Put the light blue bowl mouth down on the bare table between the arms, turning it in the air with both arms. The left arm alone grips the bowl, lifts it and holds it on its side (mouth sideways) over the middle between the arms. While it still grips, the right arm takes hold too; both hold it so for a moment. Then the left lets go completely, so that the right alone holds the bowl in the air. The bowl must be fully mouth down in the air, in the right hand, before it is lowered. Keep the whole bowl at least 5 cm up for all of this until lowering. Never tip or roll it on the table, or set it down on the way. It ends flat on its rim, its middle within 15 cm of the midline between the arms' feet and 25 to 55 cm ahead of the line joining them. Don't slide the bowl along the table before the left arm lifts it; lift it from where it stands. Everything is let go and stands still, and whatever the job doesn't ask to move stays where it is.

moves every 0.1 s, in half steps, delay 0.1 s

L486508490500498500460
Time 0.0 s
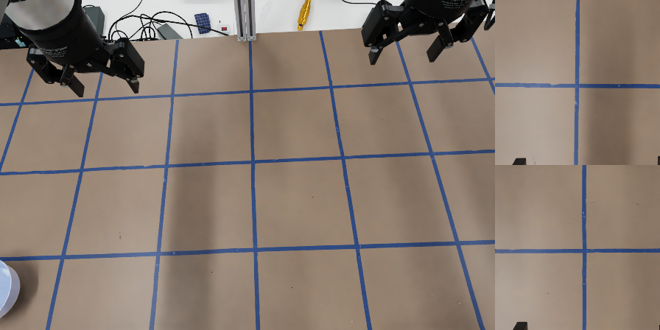C566 R553607339498600505600502505087 L434611330499600508600500506088

L470516478500496502460
L445530457498492502460
L423540441498488502490
L397556420496484504468
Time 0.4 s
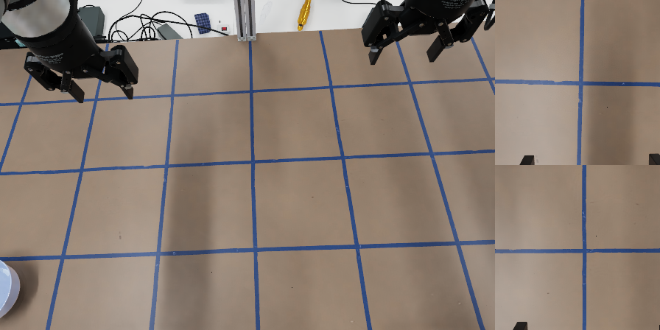C566 R553607339498600505600502505087 L430613327499600508600501508063

L380568406496482504484
L366576396496480506500
L358582388494478506500
L354586386494476506500
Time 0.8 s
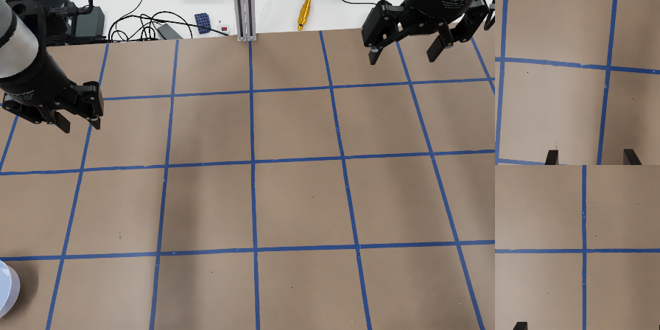C566 R553607339498600505600502505087 L416622316496600506599503516047

L354590384494474506500
L354592384494472506500
L354594384494472506500
L354596384494470508500
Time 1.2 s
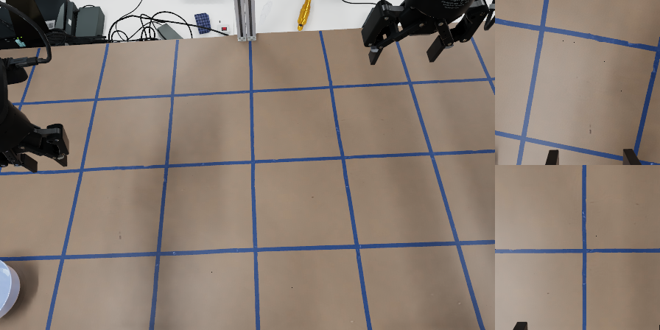C566 R553607339498600505600502505087 L398632302493600502596506526047

L356598384494470508500
L358602384492468508500
L360604384492466508500
L362610386490462510500
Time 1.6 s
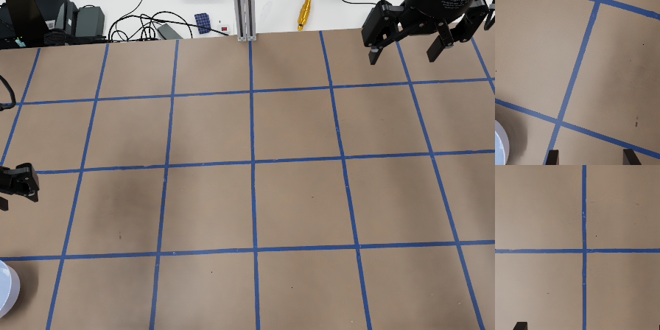C566 R553607339498600505600502505087 L380644289490600499592510538047

L364614388490460510500
L370620392490456512500
L376624396490452512500
L394620408488452512500
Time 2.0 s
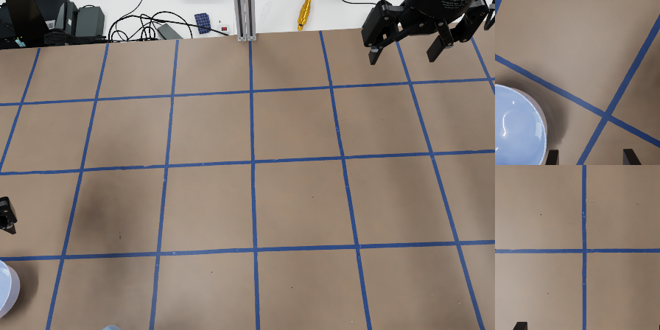C566 R553607339498600505600502505087 L364658276487599492584515553047

L411616421488450512500
L437598441490456510500
L457582457492462508500
L474556474494474506500
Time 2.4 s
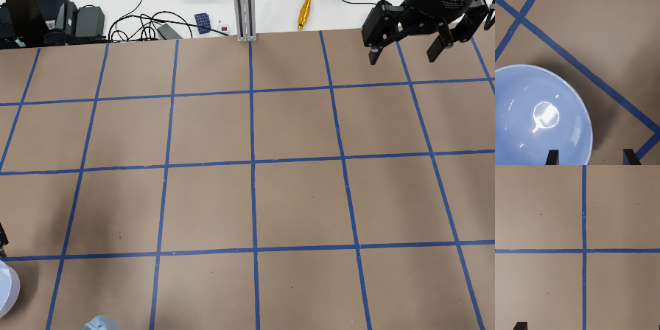C566 R553607339498600505600502505087 L354671267484598485571522567047

L486536484496484504500
L492520492498492502500
L496510496
L498504498
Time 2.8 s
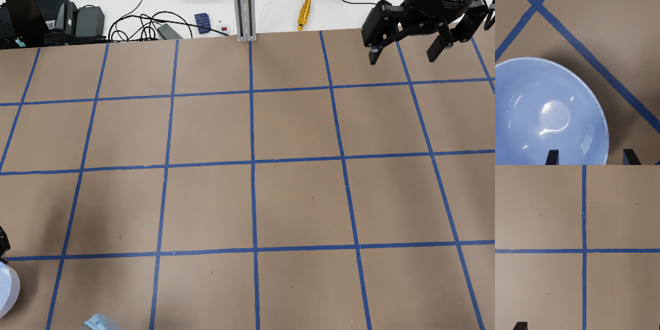C566 R553607339498600505600502505087 L352675266484597483566524571047

hold
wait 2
L504512508
L510522518
L508544518
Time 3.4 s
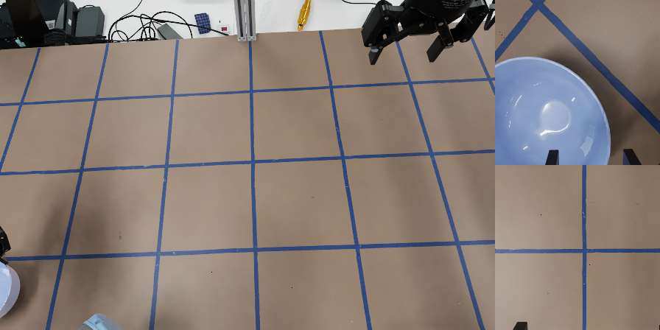C566 R553607339498600505600502505087 L352676266484597482566524572047

L506562516
L500570508
L496572500
L496562496
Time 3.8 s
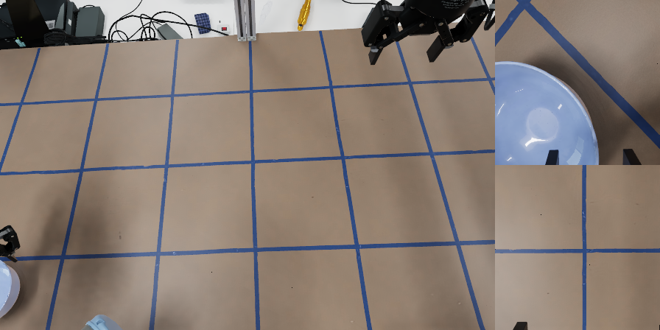C566 R553607339498600505600502505087 L352683267484597482566524572047

L494552494
L496536496500500500460
L498522498500500500460
L498512498500500500460
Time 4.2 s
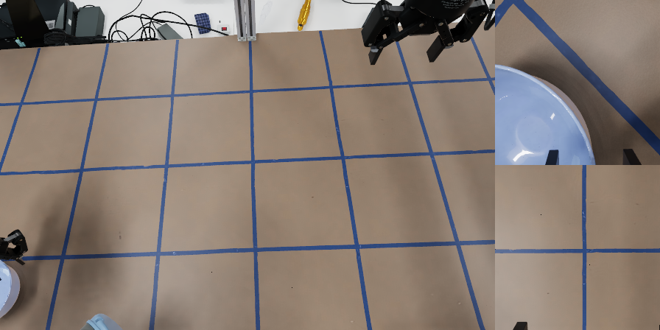C566 R553607339498600505600502505087 L352689267484597482566524572047

L500506500
L500502500500500500464
L500500500500500500480
L500500500500500500494
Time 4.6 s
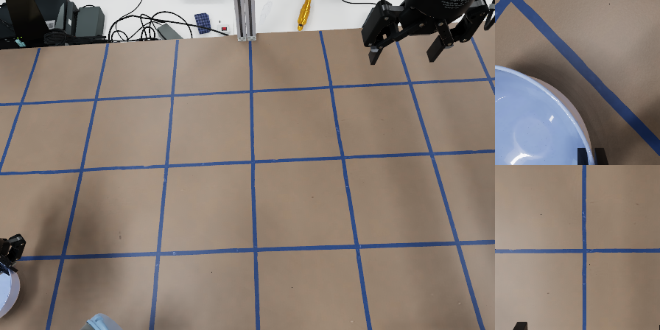C566 R553607339498600505600502505087 L352690267484597482565524572007

L500500500500500500494
hold
hold
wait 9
R494504496500500506475 L500480500
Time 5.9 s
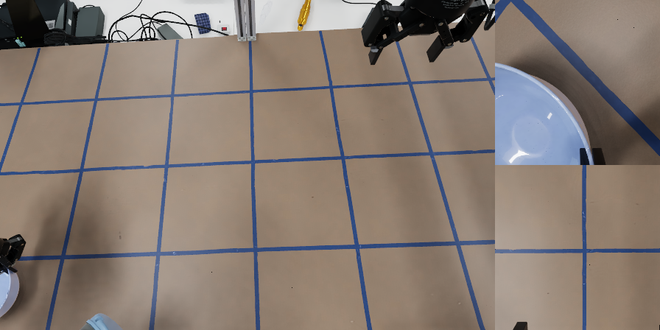C566 R553607339498600505600502505087 L352690267484597482565524572003

R490508492498500510475 L502458500
R482516486498498518475 L510424502
R476520482498498526490 L516394506
R468526475495496534485 L540364513502502498497
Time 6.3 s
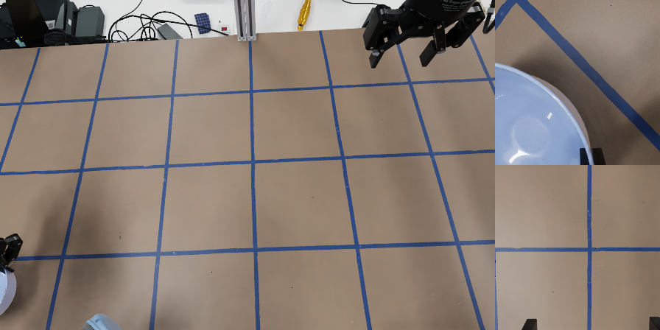C566 R552608338493600505600507505062 L352685267484597482565524572003

R462530471495496540500 L560342517504502494497
R457536465495496546500 L588336525512508476497
R451538461495496552500 L612336530521514462497
R445542457493496556500 L633348534529520446497
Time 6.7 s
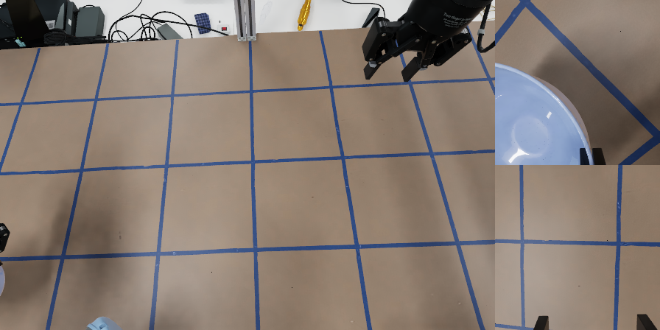C566 R547612334476597502597524506062 L360667269489598485568518571003

R439544455493496560500 L649358538535524437498
R435546453493496562500 L665370543537526431498
R433546453493496564500 L677378547539528429498
R433546453493496564500 L687390549539528429498
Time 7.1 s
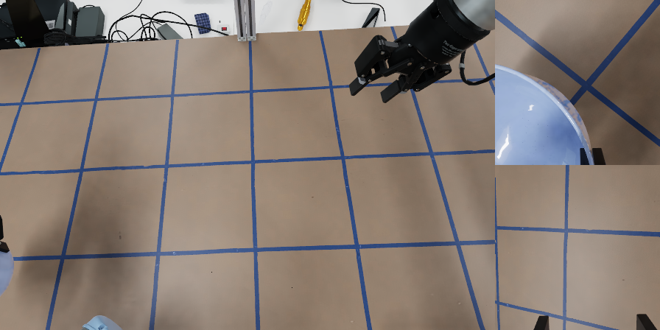C566 R540618329453588498588547507062 L378650274515599499576489564003

R431546451493496564500 L695398551539526429498
R431546451493496564500 L699408553539526431498
R429546451493496564500 L703416555539526431498
R429546451493496564500 L707426555537524433498
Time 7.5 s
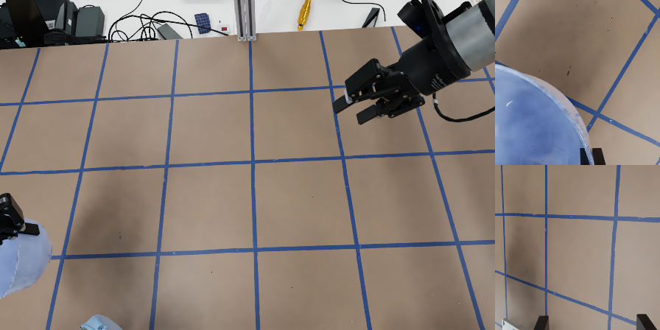C566 R531624323431572494572569507062 L402639280544589510575457551003

R427546451491496564500 L709432555537524435498
R427546451491496566500 L711440555535524435498
R427546453491496566500 L713446554535524437498
R427546453491496564500 L713454554533524437498
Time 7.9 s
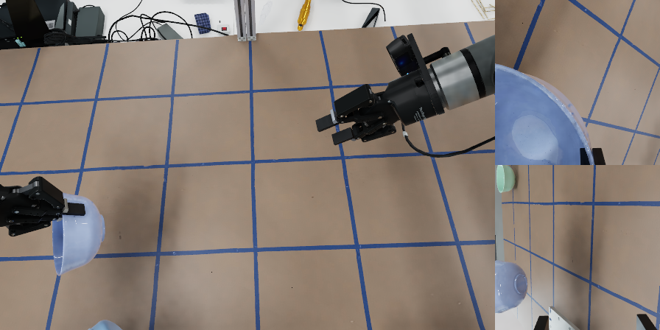C566 R522629317414551490551586506062 L427631287568572517564431535003

R427546453493496564500 L715460554533524437498
R429544457493498560500 L715466552533524437498
R433542457493498556500 L715470552533524439498
R439536463493498550500 L709474549529520444498
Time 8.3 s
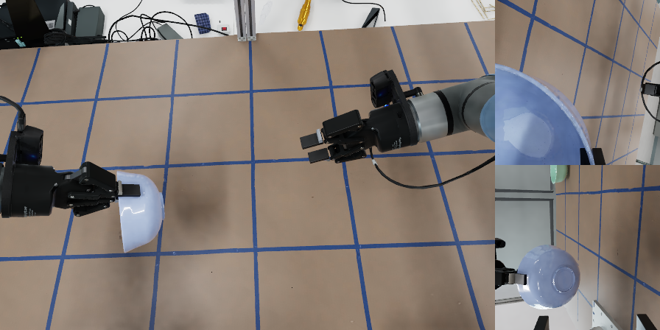C566 R514634311404527487526596503062 L452627294585549518546413518003

R445534465493498544500 L703480547525518450498
R452528471495498538500 L681484541519514462498
R458524475495498532500 L661488535512512470498
R466518481498500526500 L630492526508508480498
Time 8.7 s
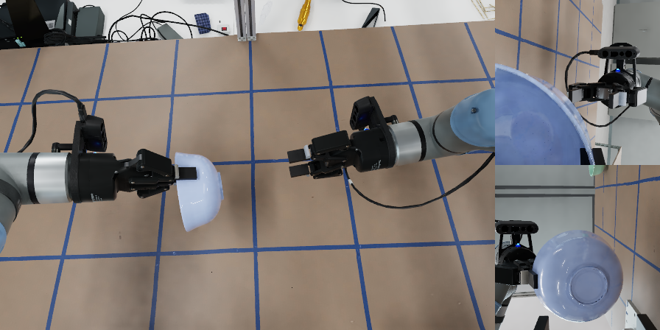C566 R507638307401509486508600501062 L475625300594530516529405506003

R474514486498500520500 L602494518504506488498
R482510492498500514500 L570496509502504494498
R490506496498500508500 L544496505
R494502498 L524498500
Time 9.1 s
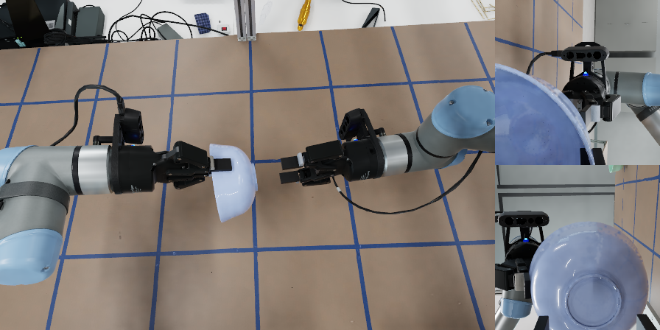C566 R504640305401501485501600500062 L487624302596525514525403504003

L512498500
L506500500
hold
hold
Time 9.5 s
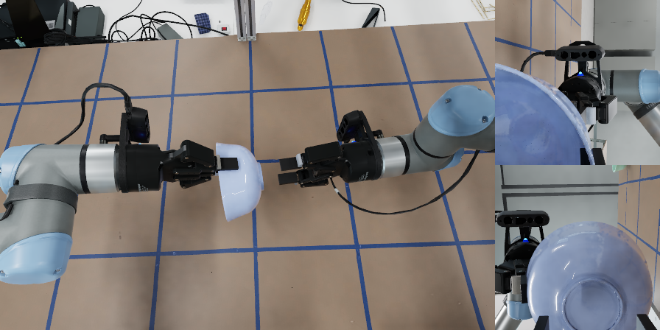C566 R504640305401500485500600500062 L488624303596525514525403504003

hold
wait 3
R492504500
R482506500
R472508500
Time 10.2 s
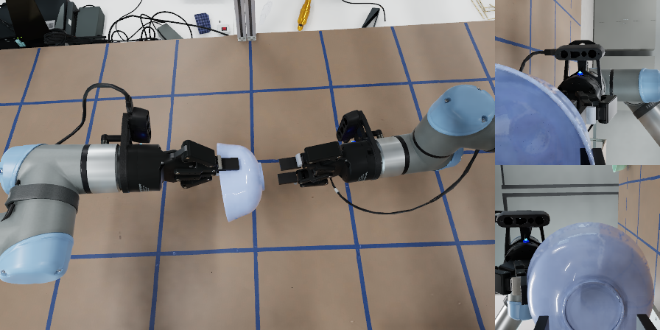C566 R504640305401500485500600500062 L488624302596525514525403504003

R464508497
R462506497500500502500
R462504495
R468502495
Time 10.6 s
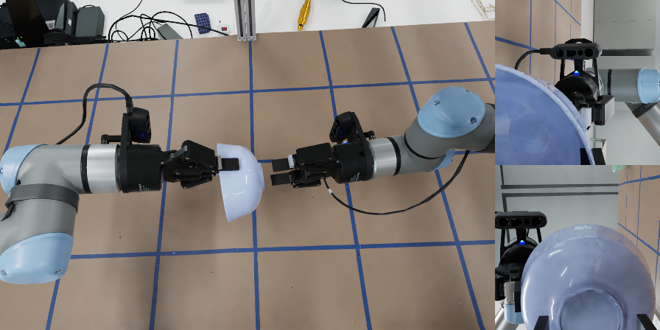C566 R499641305401499485499600500062 L488624302596525514525403504003

R472500496
R482500498
R488500498
R494500500
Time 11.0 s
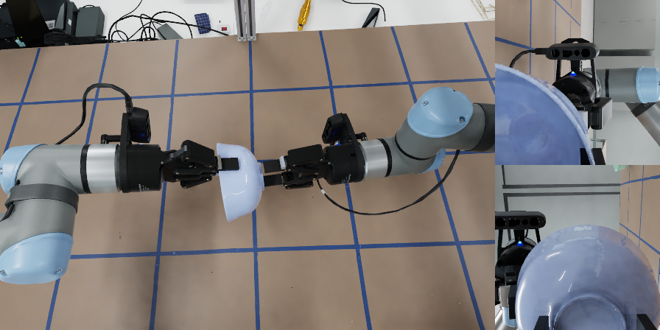C566 R496641304401499485499600500062 L488624302596525514525403504003

hold
R498500500500500502460
R500500500500500502460
R500500500500500500460
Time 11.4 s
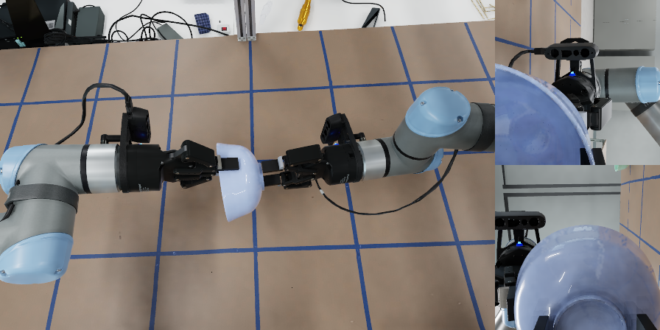C566 R496641304401499485499600500062 L488624302596525514525403504003

hold
R500500500500500500460
R500500500500500500460
R500500500500500500460
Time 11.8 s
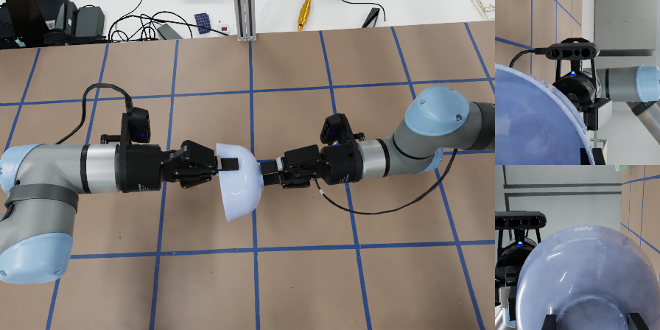C566 R496641305401498485498600500052 L488624303596525514525403504003

hold
hold
hold
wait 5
R500502498500500500514
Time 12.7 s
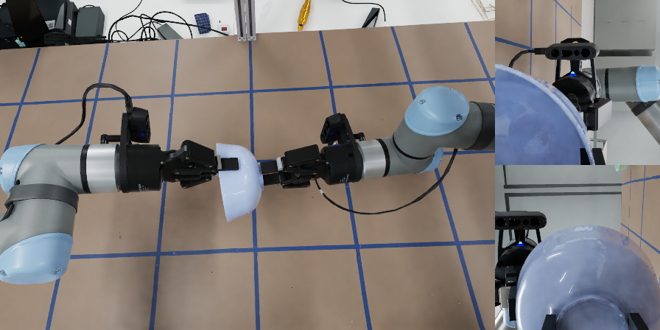C566 R496641305401498485498600500052 L488624303596525514525403504003

R500502498500500500510
R500502498500500500510
R500502498500500500510
R500502498500500500509
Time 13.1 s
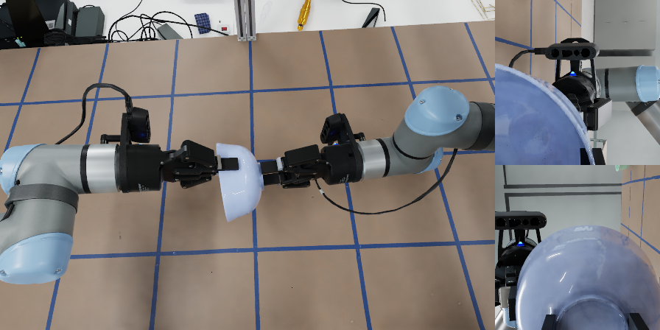C566 R496641305401498485498600500064 L488624303596525514525403504003

R500500498
R500500500
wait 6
R500498500
R498498498
hold
hold
hold
hold
R500498498500500500460
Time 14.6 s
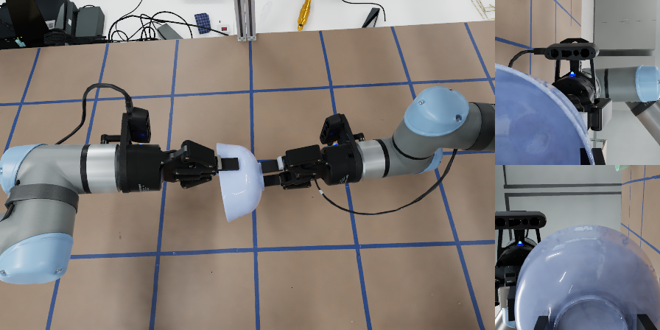C566 R496641304401498485498600500062 L488624302596525514525403504003

R500500500500500500460
R500500500500500500460
hold
R500500500500500500460
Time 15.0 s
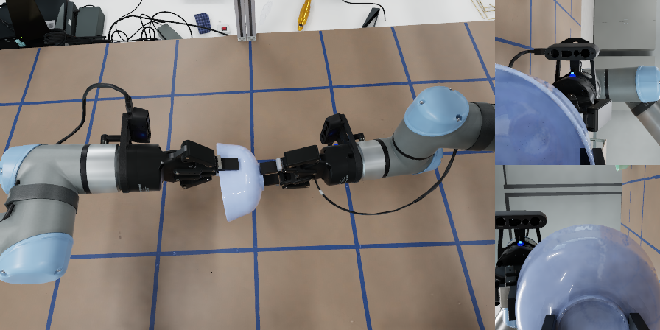C566 R496641304401498485498600500053 L488624302596525514525403504003

R500500500500500500460
R500500500500500500460
hold
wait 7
L500500500500500498527
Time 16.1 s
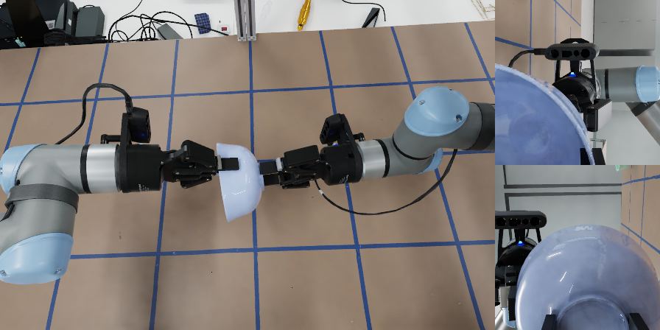C566 R496641304401498485498600500053 L488624302596525514525403504003

L500500500500500498527
L500500500500500500527
L500500500500498500527
L500500498500500500518
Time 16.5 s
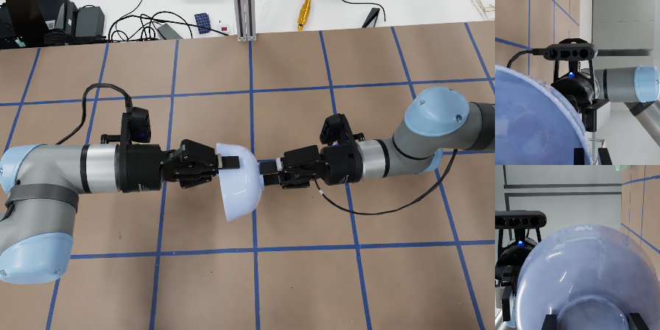C566 R496641304401498485498600500053 L488624303596525514524403504027

L500502498
hold
hold
hold
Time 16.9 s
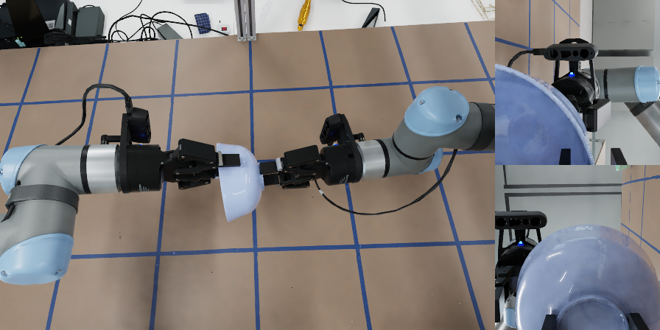C566 R496641304401498485498600500053 L488624302596525514524403504030

hold
hold
hold
hold
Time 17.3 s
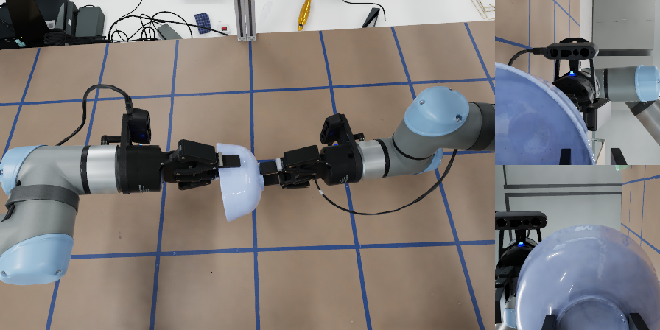C566 R496641304401498485498600500053 L488624302596525514524403504030

L480494500500498500521
L460488495500498500521
R500500500500500494490 L428474491500498502521
R500502500502500488490 L402464488500500504521
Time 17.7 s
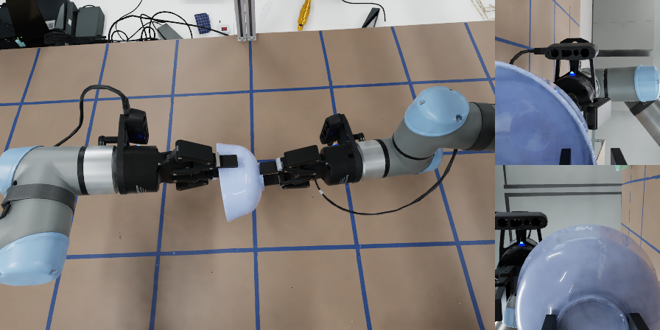C566 R496641304401499485499600500053 L485623302596525514524403504039

R498502500504500478490 L380450482498500520512
R498502500505500468490 L364438478495500534500
R498502500507500456490 L364426476493502548500
R498502500507502446490 L366418474493502556500
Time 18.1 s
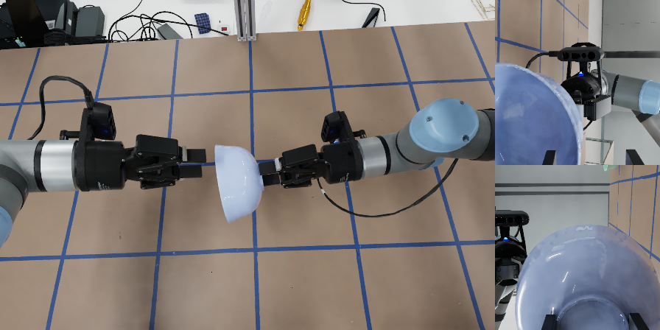C566 R496642304402509485508600501053 L471618301593534514533406505051

R498502502509502436490 L382418478493502554500
R498504502511502426490 L396420480493500550500
R498504504513504418490 L418430485493500538500
R500504506515504414490 L436440489496498526500
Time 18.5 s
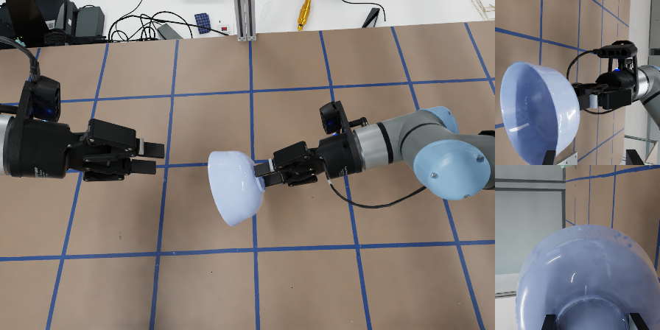C566 R495642303408535484534594505053 L457608298584553512553415507051

R500504506515504414490 L456458493498500516500
R502502508515504414490 L474472496498500510500
R502500510515504414490 L484484498
R502498508515504414490 L492492500
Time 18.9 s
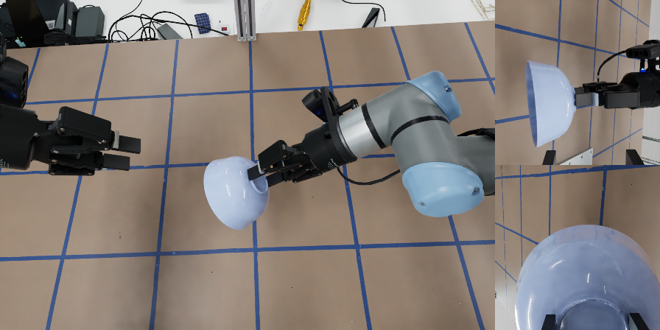C566 R495644303426566487565575510053 L452603297580559512558419508051

R502498508515502414490 L496496500
R502496508515502414490
R502496506515502416490
R502498506515500416490
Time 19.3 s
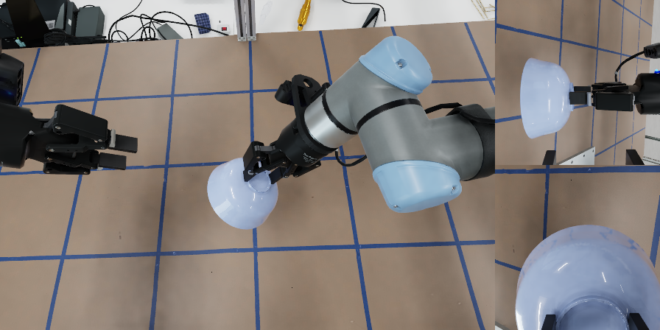C566 R495644304454589492588546513052 L452603297580560511559420509051

R502498504513500424490
R502498504513500430490
R500496504511500440490
R500496504509500448490
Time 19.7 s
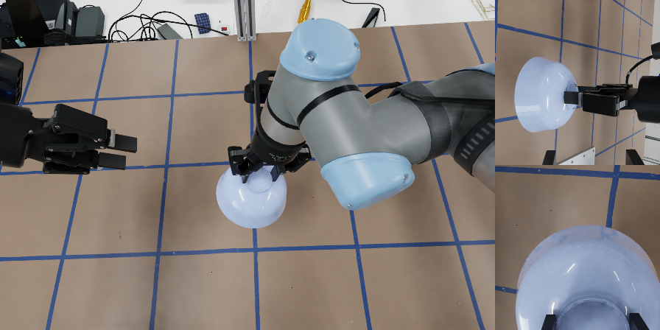C566 R496644304484599497598516515052 L452603297579560511559420509051

R500514502507500464490
R500532502504500476490
R500562502502500488490
R500586502502500494490
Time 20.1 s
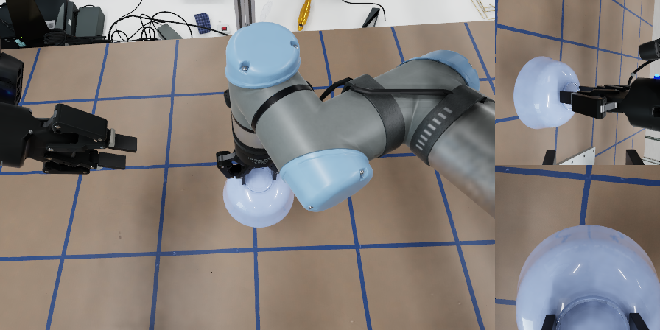C566 R496646304499600500599501515052 L452603297579560511559420509051

R500616500
R500638500
R500646498
R500648498
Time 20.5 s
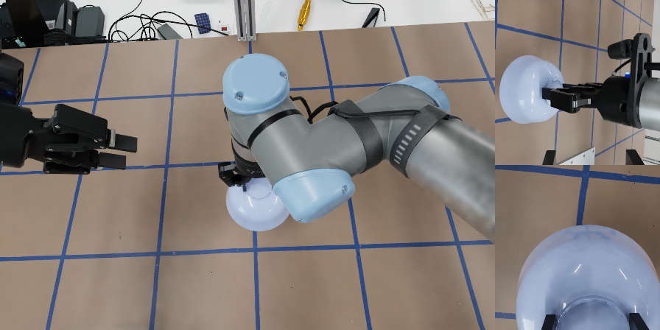C566 R496660305500600500599500515052 L452603297580560511559420509051

R500636498
R500622498
R500596498
R500576498
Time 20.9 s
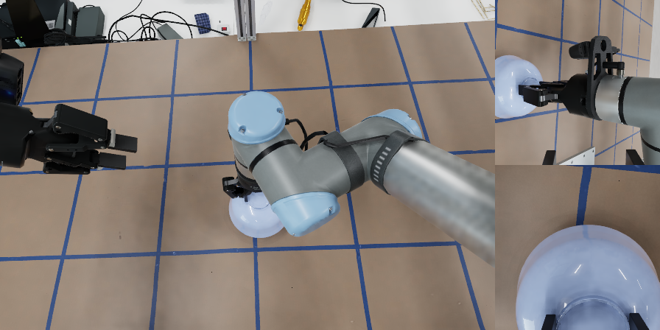C566 R496675305500600500599500515052 L452603297580560511559420509051

R500552498
R500532498
R500518498
R500510500
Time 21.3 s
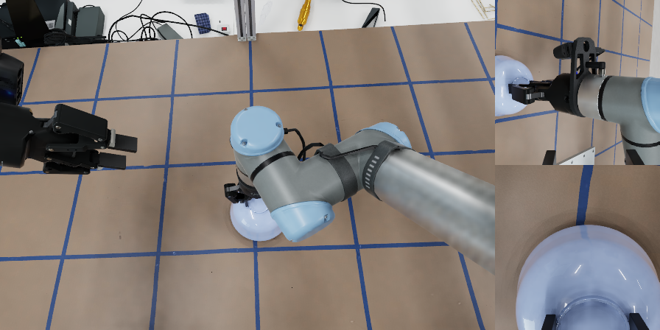C566 R496681305500600500599500515052 L452603297580560511559420509051

R500506500
R500504500
hold
hold
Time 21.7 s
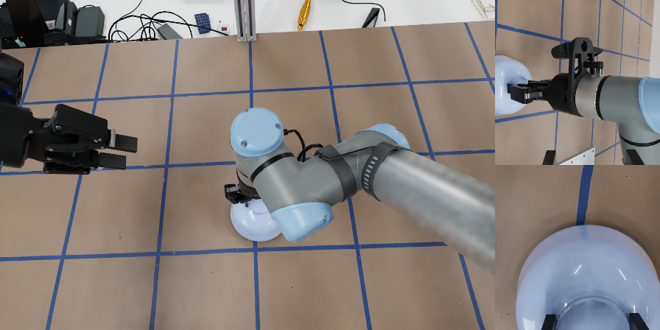C566 R496681305500600500599500515052 L452603297580560511559420509051

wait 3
R500502500
R500504500
R500504500
R500506500
R500506500
R500508500
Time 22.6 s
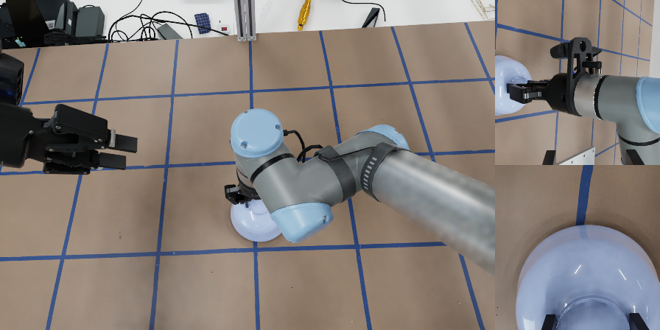C566 R496682304500600500599500515052 L452603297580560511559420509051

R500508500
R500508500
R500508500
R500508500
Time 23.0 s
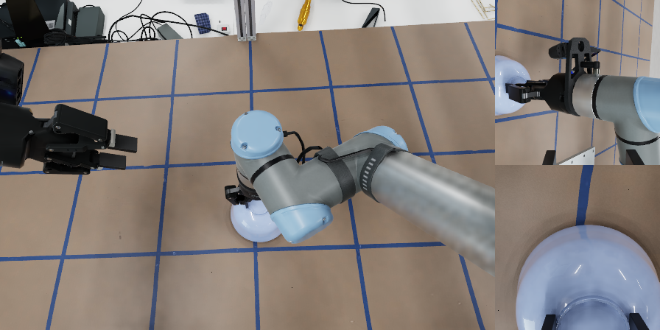C566 R496683304500600500599500515052 L452603297580560511559420509051

R500508500
R500506500
R500506500
R500506500
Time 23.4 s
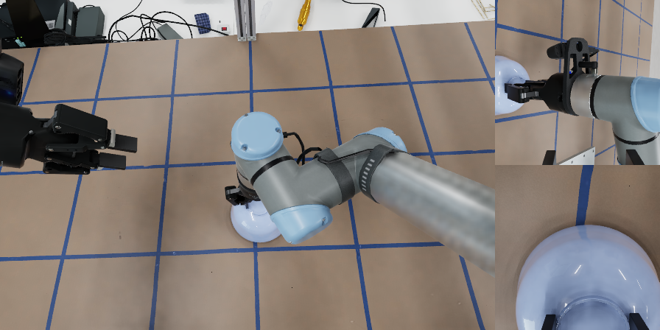C566 R496684304500600500599500515052 L452603297580560511559420509051

R500508500
R500508500
R500508500
R500500500
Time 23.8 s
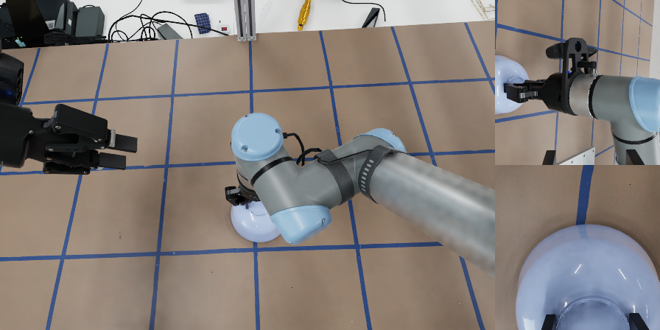C566 R495685305500600500599500515052 L452603297580560511559420509051

hold
R500498498
R500496498
R500494500
R500492500
R500490502
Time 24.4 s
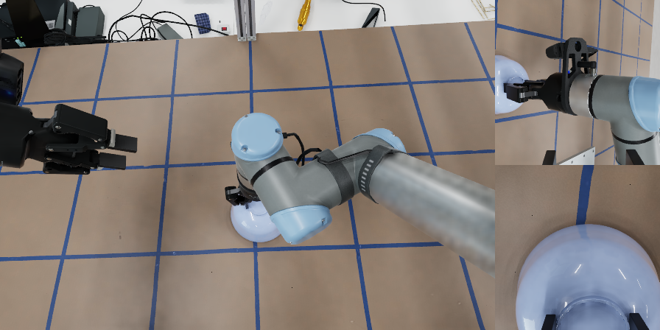C566 R496685304500600500599500515052 L452603297580560511559420509051

R500490502
R498492504
R498492504
R498494502
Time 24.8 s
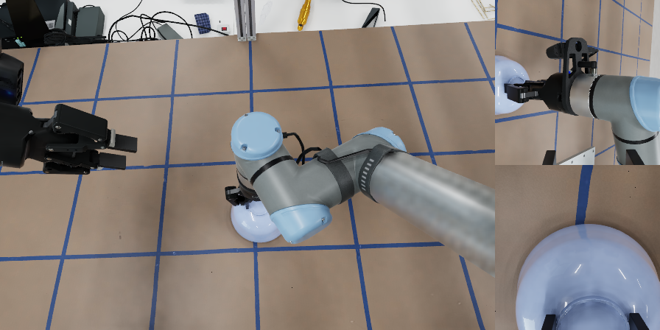C566 R496684304500600500599500515052 L452603297580560511559420509051

R500494502502500500521
R500496502502500500521
R500496502502500500521
R500498502500500500521
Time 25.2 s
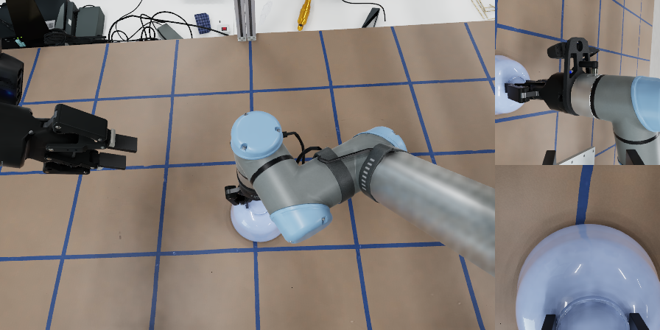C566 R496684305500600500599500515053 L452603297580560511559420509051

R500500500500500500520
R500502500500500500505
hold
hold
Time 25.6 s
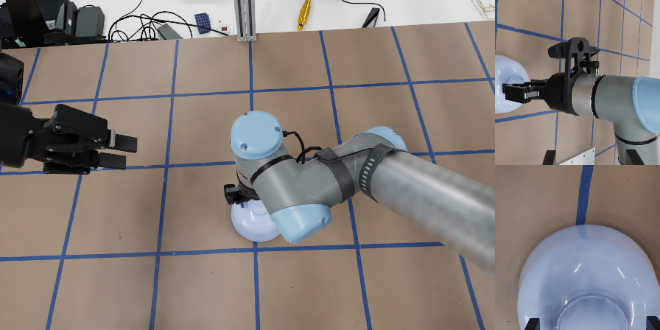C566 R495683305500600501599500515074 L452603297580560511559420509051

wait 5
R500482498
R500462498
R500428498
R498394502
R498378502
R500368502
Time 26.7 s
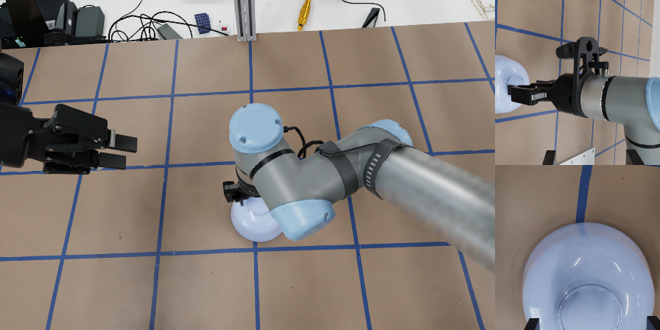C566 R496675305500600500599500515074 L452603297580560511559420509051

R500382502
R500396500
R500426500
R500452500
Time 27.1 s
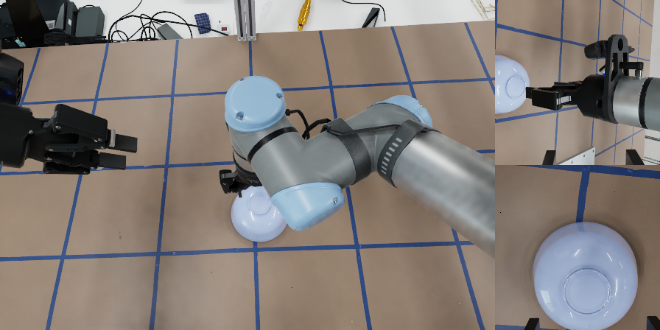C566 R496662305500600500599500515074 L452603297580560511559420509051

R498472500
R498484502
R498490502
R500492502
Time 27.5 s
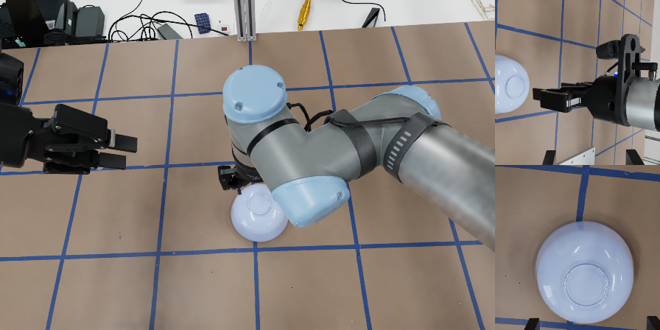C566 R496659305500600500599500515074 L452603297580560511559420509051

R500494502
R500496500
hold
hold
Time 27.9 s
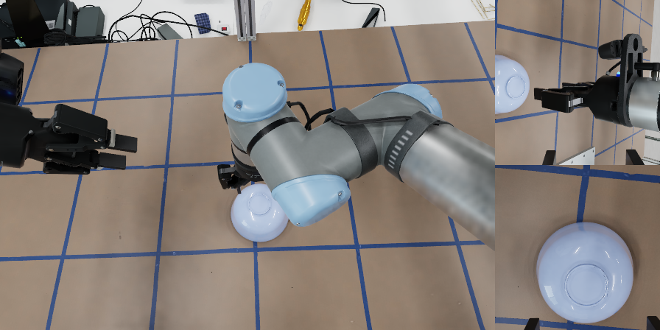C566 R496658305500600501599500515074 L452603297580560511559420509051

hold
hold
hold
hold
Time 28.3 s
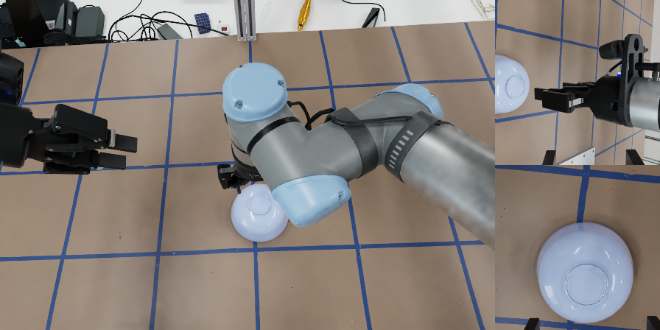C566 R496658305500600501599500515074 L452603297580560511559420509051

hold
hold
hold
hold
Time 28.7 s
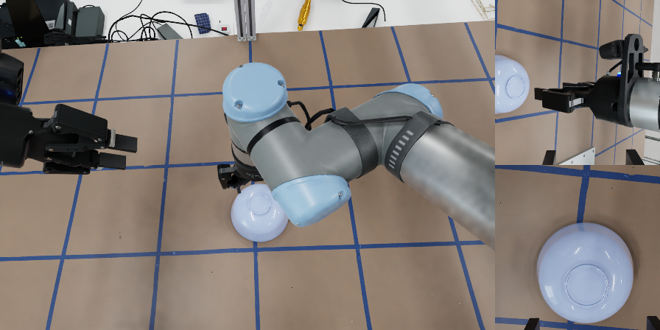C566 R495658305500600501599500515074 L452603297580560511559420509051

hold
hold
hold
hold
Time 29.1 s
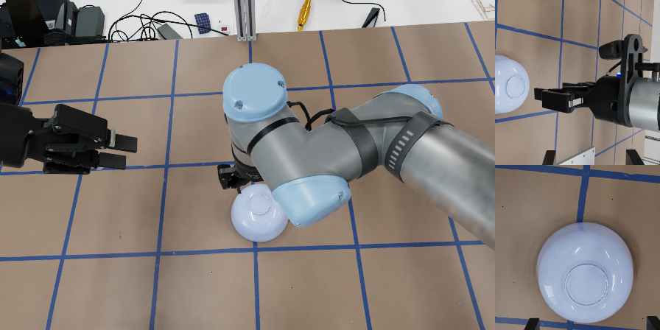C566 R496658305500600501599500515074 L452603297580560511559420509051

done
